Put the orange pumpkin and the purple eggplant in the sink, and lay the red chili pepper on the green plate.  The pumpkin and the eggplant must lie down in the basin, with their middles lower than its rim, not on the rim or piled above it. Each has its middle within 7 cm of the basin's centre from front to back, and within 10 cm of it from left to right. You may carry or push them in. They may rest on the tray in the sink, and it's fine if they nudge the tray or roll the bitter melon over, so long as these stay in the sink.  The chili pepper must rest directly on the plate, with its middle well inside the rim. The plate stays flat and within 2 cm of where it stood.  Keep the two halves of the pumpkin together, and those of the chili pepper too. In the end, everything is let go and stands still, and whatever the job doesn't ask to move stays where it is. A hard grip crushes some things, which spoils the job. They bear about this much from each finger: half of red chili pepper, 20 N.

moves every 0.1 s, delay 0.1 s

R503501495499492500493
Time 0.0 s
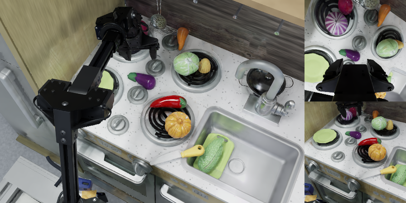C562 R491683385518598509402518503051

R507504488496484500493
R509506484495482501500
R510504484496483501500
R512502484496484501500
R512503484496484501500
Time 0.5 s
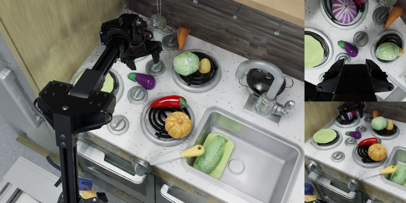C562 R493684379516599507406517470044

R512503484497484501500
R511504483496483501500
R511502484496483501500
R511504484496483501500
R511504483496484501500
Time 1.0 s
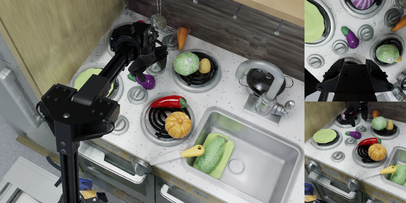C562 R497685373513599506422513439044

R511505483496484501500
R510505484497483501500
R509507485497483501500
R508508487496484501500
R508509487496484501500
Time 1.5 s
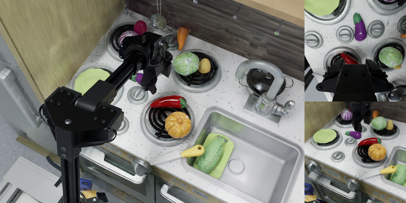C562 R501687367511599504444510418044

R507510487496483502500
R506511487495483502500
R505513489495485501500
R504513491496487501500
R503512493497489501500
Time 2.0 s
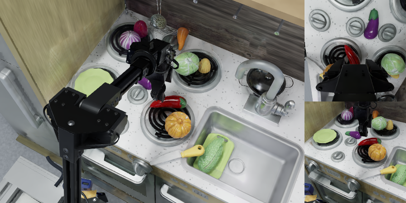C562 R503688363509600503472506404044

R503511493497490501500
R502513493496490502500
R502514493496490502500
R502513493496492501500
R501510494497496501500
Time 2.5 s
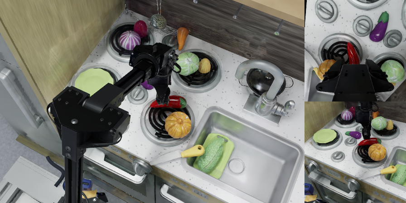C562 R505691362509600502491503400044

R500508495
R500506495
R500506495
R501506496
R501506496
R500505496
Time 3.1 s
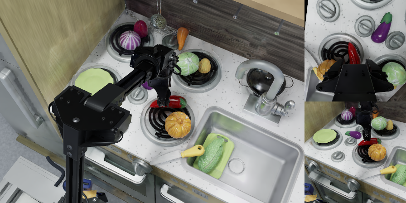C562 R505692361508600501492502400044

R500502498
hold
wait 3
R500508500
R500517500
R500517499
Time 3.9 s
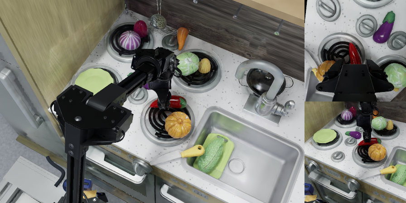C562 R505695361508600501492502400044

R500514499
R500511499
R500511499
R500507499500501500495
R501502500500501500495
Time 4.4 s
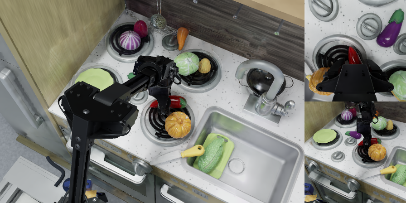C562 R505701360507600501492501400043

R500500500500500500491
R500499500500500500491
R500499500500501500491
R500500500500501500491
R500499500500500500491
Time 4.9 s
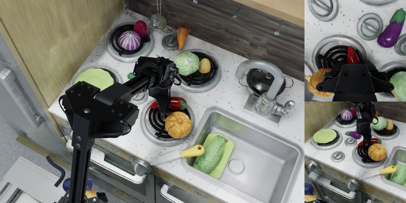C562 R505702360507600501492501400031

R501499501500500500491
R500500500500500500495
R500499500500500500495
R501490501500500500495
R501480502500500500506
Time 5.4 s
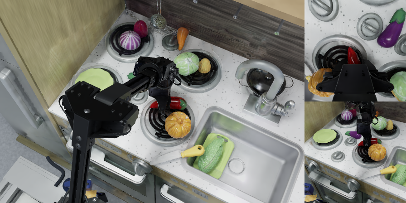C562 R505702360507600501492501400031

R496468506
R492460509
R494470510503499498500
R496485507503499498500
R497494504
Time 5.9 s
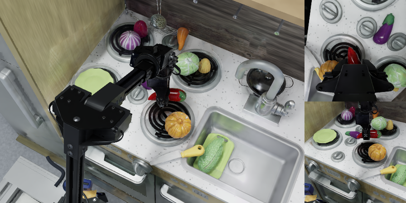C562 R504692361507600499492500400031

R498495503
R498495503
R498496503
R499497502
R500497502
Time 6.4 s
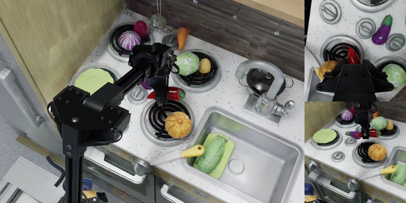C562 R503691361507600500492500400031

R499499501
hold
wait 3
R489498503500502500500
R477498504500503501500
R468498508500502501500
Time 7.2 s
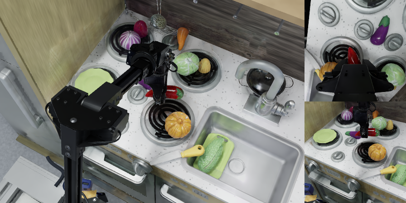C562 R500690363508600501489502401031

R464500509499502501500
R463503509499502501500
R463503509499502501500
R463503510499502502500
R463503510499502502500
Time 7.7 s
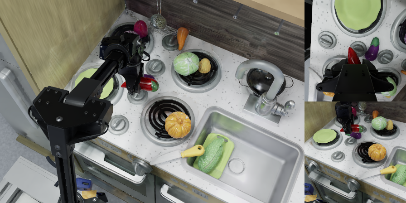C562 R484689367507600500481502402031

R464504509499502501500
R464502511500501501500
R463503511500501501500
R464504511499502501500
R465510509499502501500
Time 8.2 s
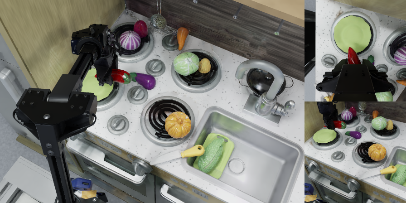C562 R470688372506600503474504404031

R469514507499502502500
R478513504498501501500
R486514503499502501500
R491517501
R493518500499502501500
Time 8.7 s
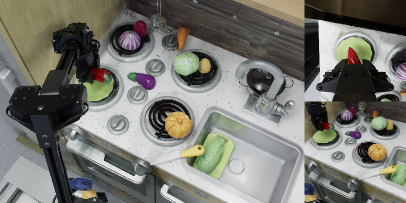C562 R459691375505600501469502405031

R493516499
R495514498499502501500
R497513498
R498512497
R499514495
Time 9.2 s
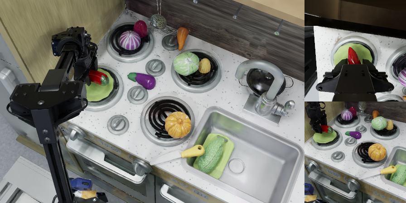C562 R457696376504600502467503406031

R499514496
R499511497498501500514
R499509496498501500513
R500507497498500500508
R500507497
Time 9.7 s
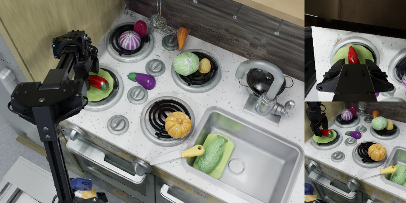C562 R457698376504600502466503406042

R500507497
R500505497
R500504497
R500503498
R500502499
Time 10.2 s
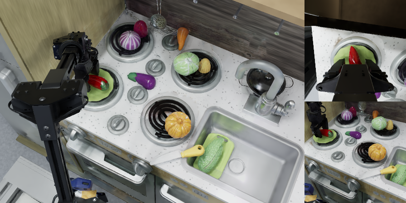C562 R457699375504600500466502406042

hold
hold
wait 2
R502486502
R504472503
R514470507502502500500
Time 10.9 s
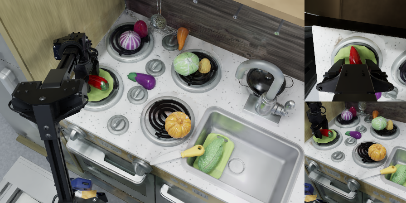C562 R457698374504600497466498406042

R523472511503504500500
R534483511502505500500
R539493512502505500500
R540499510501505500500
R540500510501505500500
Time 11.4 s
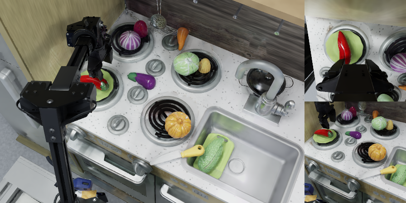C562 R470690380504600502462504408042

R526503505499503500500
R523505504499503500500
R523506506
R521507506500502500500
R517504502500503500500
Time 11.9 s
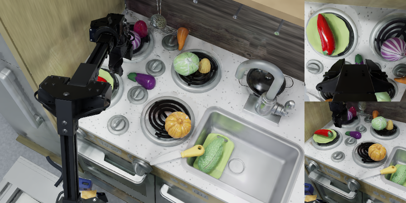C562 R479693383504600502459503409042

R512505502
R510506503500501500500
R509506503
R509507502500502500500
R508505502
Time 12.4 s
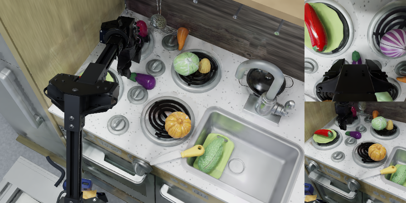C562 R483697384504600499457501410042

R507504502
R508504503
R507504504501502500500
R506501502
R504499502
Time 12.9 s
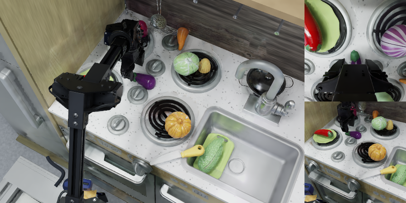C562 R485700384503600498456500410042

R503498503
R503497502
R503497502
R503498502
R502498502
R502498501
hold
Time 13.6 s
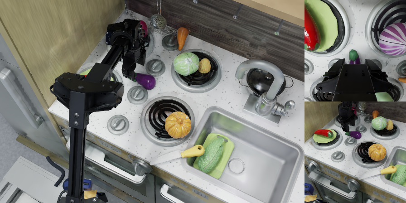C562 R486700384503600499455500411042

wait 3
R497508499
R494516498
R495518497
R495517496
R495515496
R496514497
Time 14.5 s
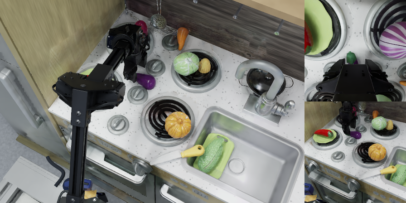C562 R486704385504600502455503411042

R496511497498499500494
R496507496498499500494
R496504497498499500488
R496503497499499500488
R496503497499499500488
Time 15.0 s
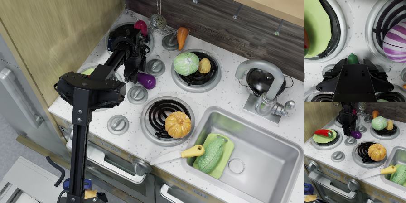C562 R486706385504600501455503411029

R496502498499499500488
R497502498499499500488
R498502498499499500488
R498502498499499500494
R498502499499499500494
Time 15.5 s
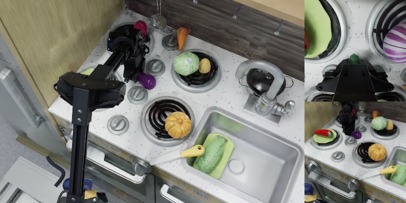C562 R486707385504600501455503411025

R500489500499500500494
R500478500499500500504
R505462500
R508452497
R508463502503501500500
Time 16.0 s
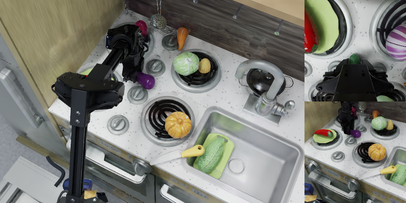C562 R485700382503600495457497410025

R507480504504501500500
R507490503503502500500
R506492503
R506493503
R505492503
R504493502
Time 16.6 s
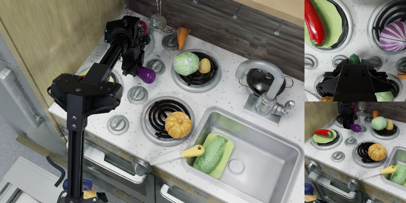C562 R486695383503600498456500410025

R504496501
R501498501
hold
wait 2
R510496493500503499500
R519493485500507500500
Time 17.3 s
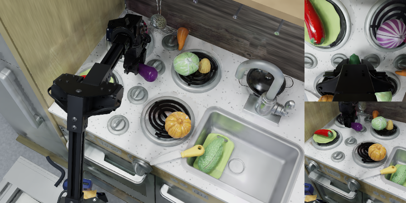C562 R487694383504600500454501411025

R527490479500510500500
R531492476499511500500
R531493476500511500500
R532495476500511500500
R532497476500512500500
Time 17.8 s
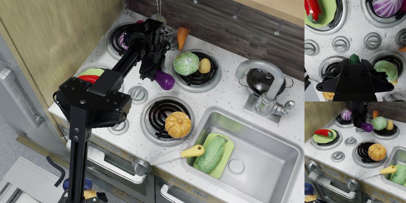C562 R499689375503600499443501418025

R532499475500512500500
R532500474499512500500
R531501475499512500500
R531502474500511500500
R531502474500511500500
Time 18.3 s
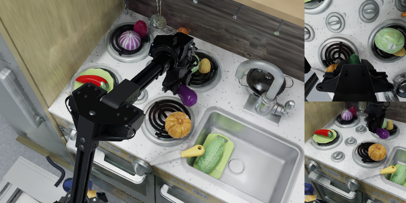C562 R515688363502600497428499431025

R533501474500511499500
R531502474499511499500
R531503475499511500500
R531503475500511500500
R531504474499511500500
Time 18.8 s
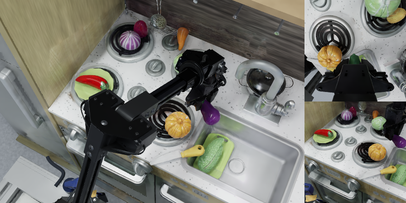C562 R529688353502600498417500444025

R532503475499511500500
R532504475500511500500
R531508474499511500500
R530510474499512500500
R530513474499513501500
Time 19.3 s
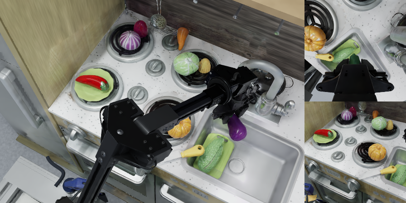C562 R543687345504600500409504458025

R529517474499513501500
R527521475499514501500
R525526478499515501500
R522531479498515501500
R517535482498514501500
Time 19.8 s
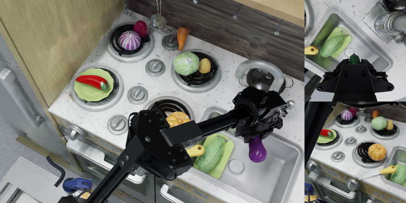C562 R556695334501600499402501481025

R515537485499513501500
R510539488499512501500
R507538490499511501500
R504527493499507501500
R502523496499506500500
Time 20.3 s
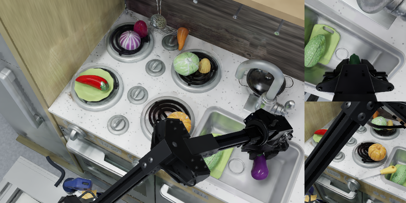C562 R561710330500600498400500499025

R501521498499506500500
R501520498499504500500
R500518498499503500500
R500515497499503501500
R501512498
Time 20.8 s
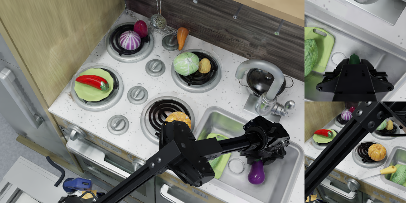C562 R562716330500600498400500506025

R501513498
R500512498
R499513498
R500510499
R500508499499502500525
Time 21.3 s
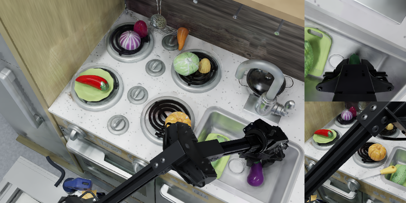C562 R562720330500600498400500507025

R500508498499501500525
R500506499499500500516
R499506499
R499505499
R499504499
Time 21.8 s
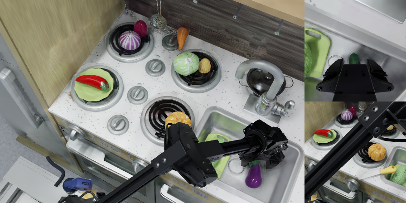C562 R562721330500600498400500508049

R499505498
R499504499
R500502500
hold
hold
hold
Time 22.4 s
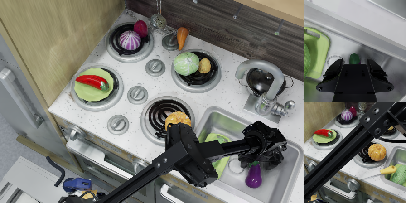C562 R562722330500600497400500508049

hold
R499486500
R498472500500501499500
R497454501501507499500
R496441502501512499500
R489440505501514499500
R480443507501515499500
R473456507500512499500
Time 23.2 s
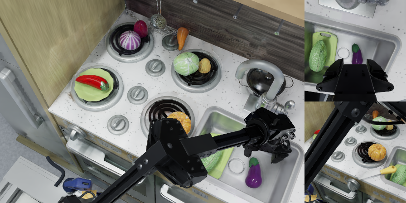C562 R559699329500600497405501531049

R470466510501509499500
R466476510501508500500
R466482510501508500500
R464488510500507500500
R463491510500506500500
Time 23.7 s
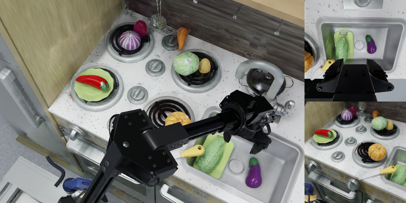C562 R546690331498600496412500547049

R463493511501506500500
R464495510501506499500
R463497510501505499500
R463497510501504500500
R463497510501504500500
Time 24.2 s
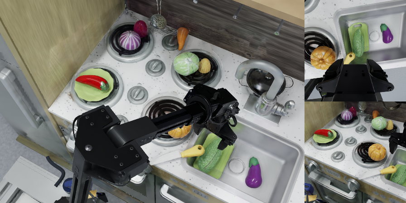C562 R529689334498600495420501560049

R463497510501505500500
R475497507
R478497507501501500500
R477499506501504500500
R476499505501503500500
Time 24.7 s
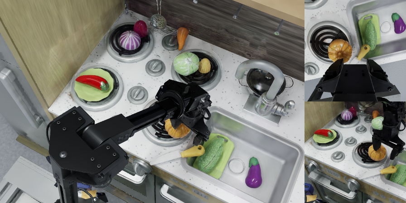C562 R517688337499600495426502567049

R482498505
R486500504501501501500
R486503503501502501500
R487503502500502501500
R488502502
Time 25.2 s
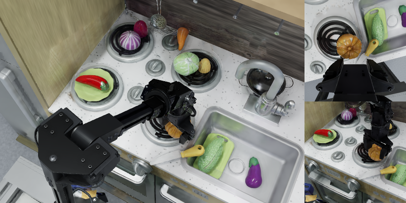C562 R511689338499600495429502570049

R489502503501501500500
R489502501501502500500
R489502501501502501500
R492501501
R495500501
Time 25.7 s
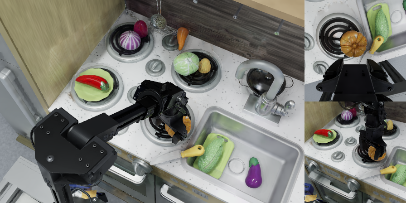C562 R508691339499600496431502573049

R496499500
R496499500
R496500500
R496499500
R497500500
hold
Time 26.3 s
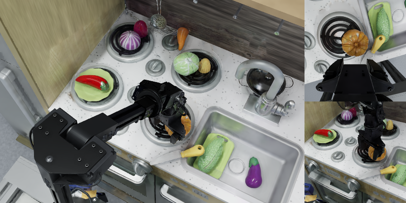C562 R507691339498600496431501573049

hold
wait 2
R499512500
R500524499
R500529498
R500530498497502502500
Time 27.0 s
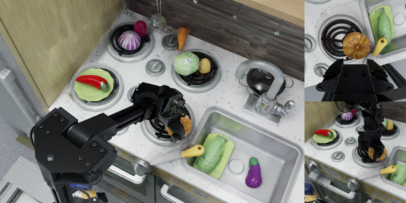C562 R507694340501600500431500573049

R504520504497506502500
R508509509498509501500
R512503513499509500500
R514501514500508500500
R512502511499511501500
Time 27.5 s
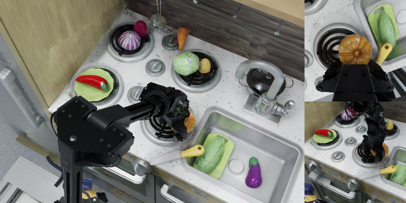C562 R511700345500600500443500582049

R510503509499514501500
R509504509499516500500
R508504508499518500500
R508504507499518500500
R508503506499518500500
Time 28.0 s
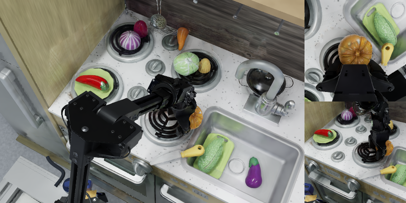C562 R514700348499600500469500595050

R511503506500517500500
R512504504499515501500
R516503501499514501500
R520503499499514500500
R522502498499515500500
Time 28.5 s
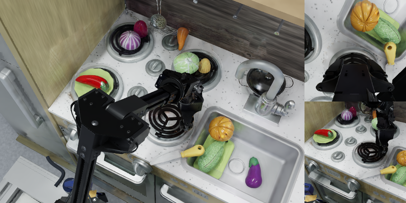C562 R519700351499600502496498600050

R521502498499515501500
R511490498499509501500
R501478498
R494461502
R491448505
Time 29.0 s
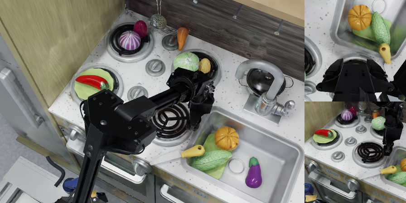C562 R522695349495600498514502599050

R495463507502499498500
R499484504
R501497501
hold
hold
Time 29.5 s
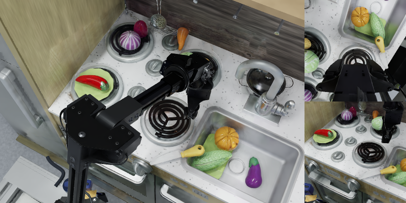C562 R521685351498600501513499599050

hold
hold
hold
hold
hold
hold
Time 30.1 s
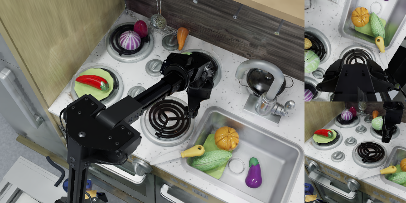C562 R521685351498600501513499599050

hold
hold
hold
hold
hold
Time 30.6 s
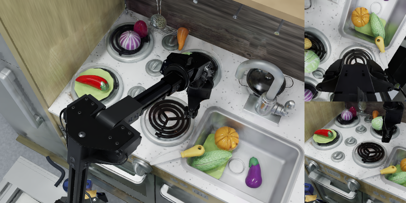C562 R521685351498600501513499599050

done
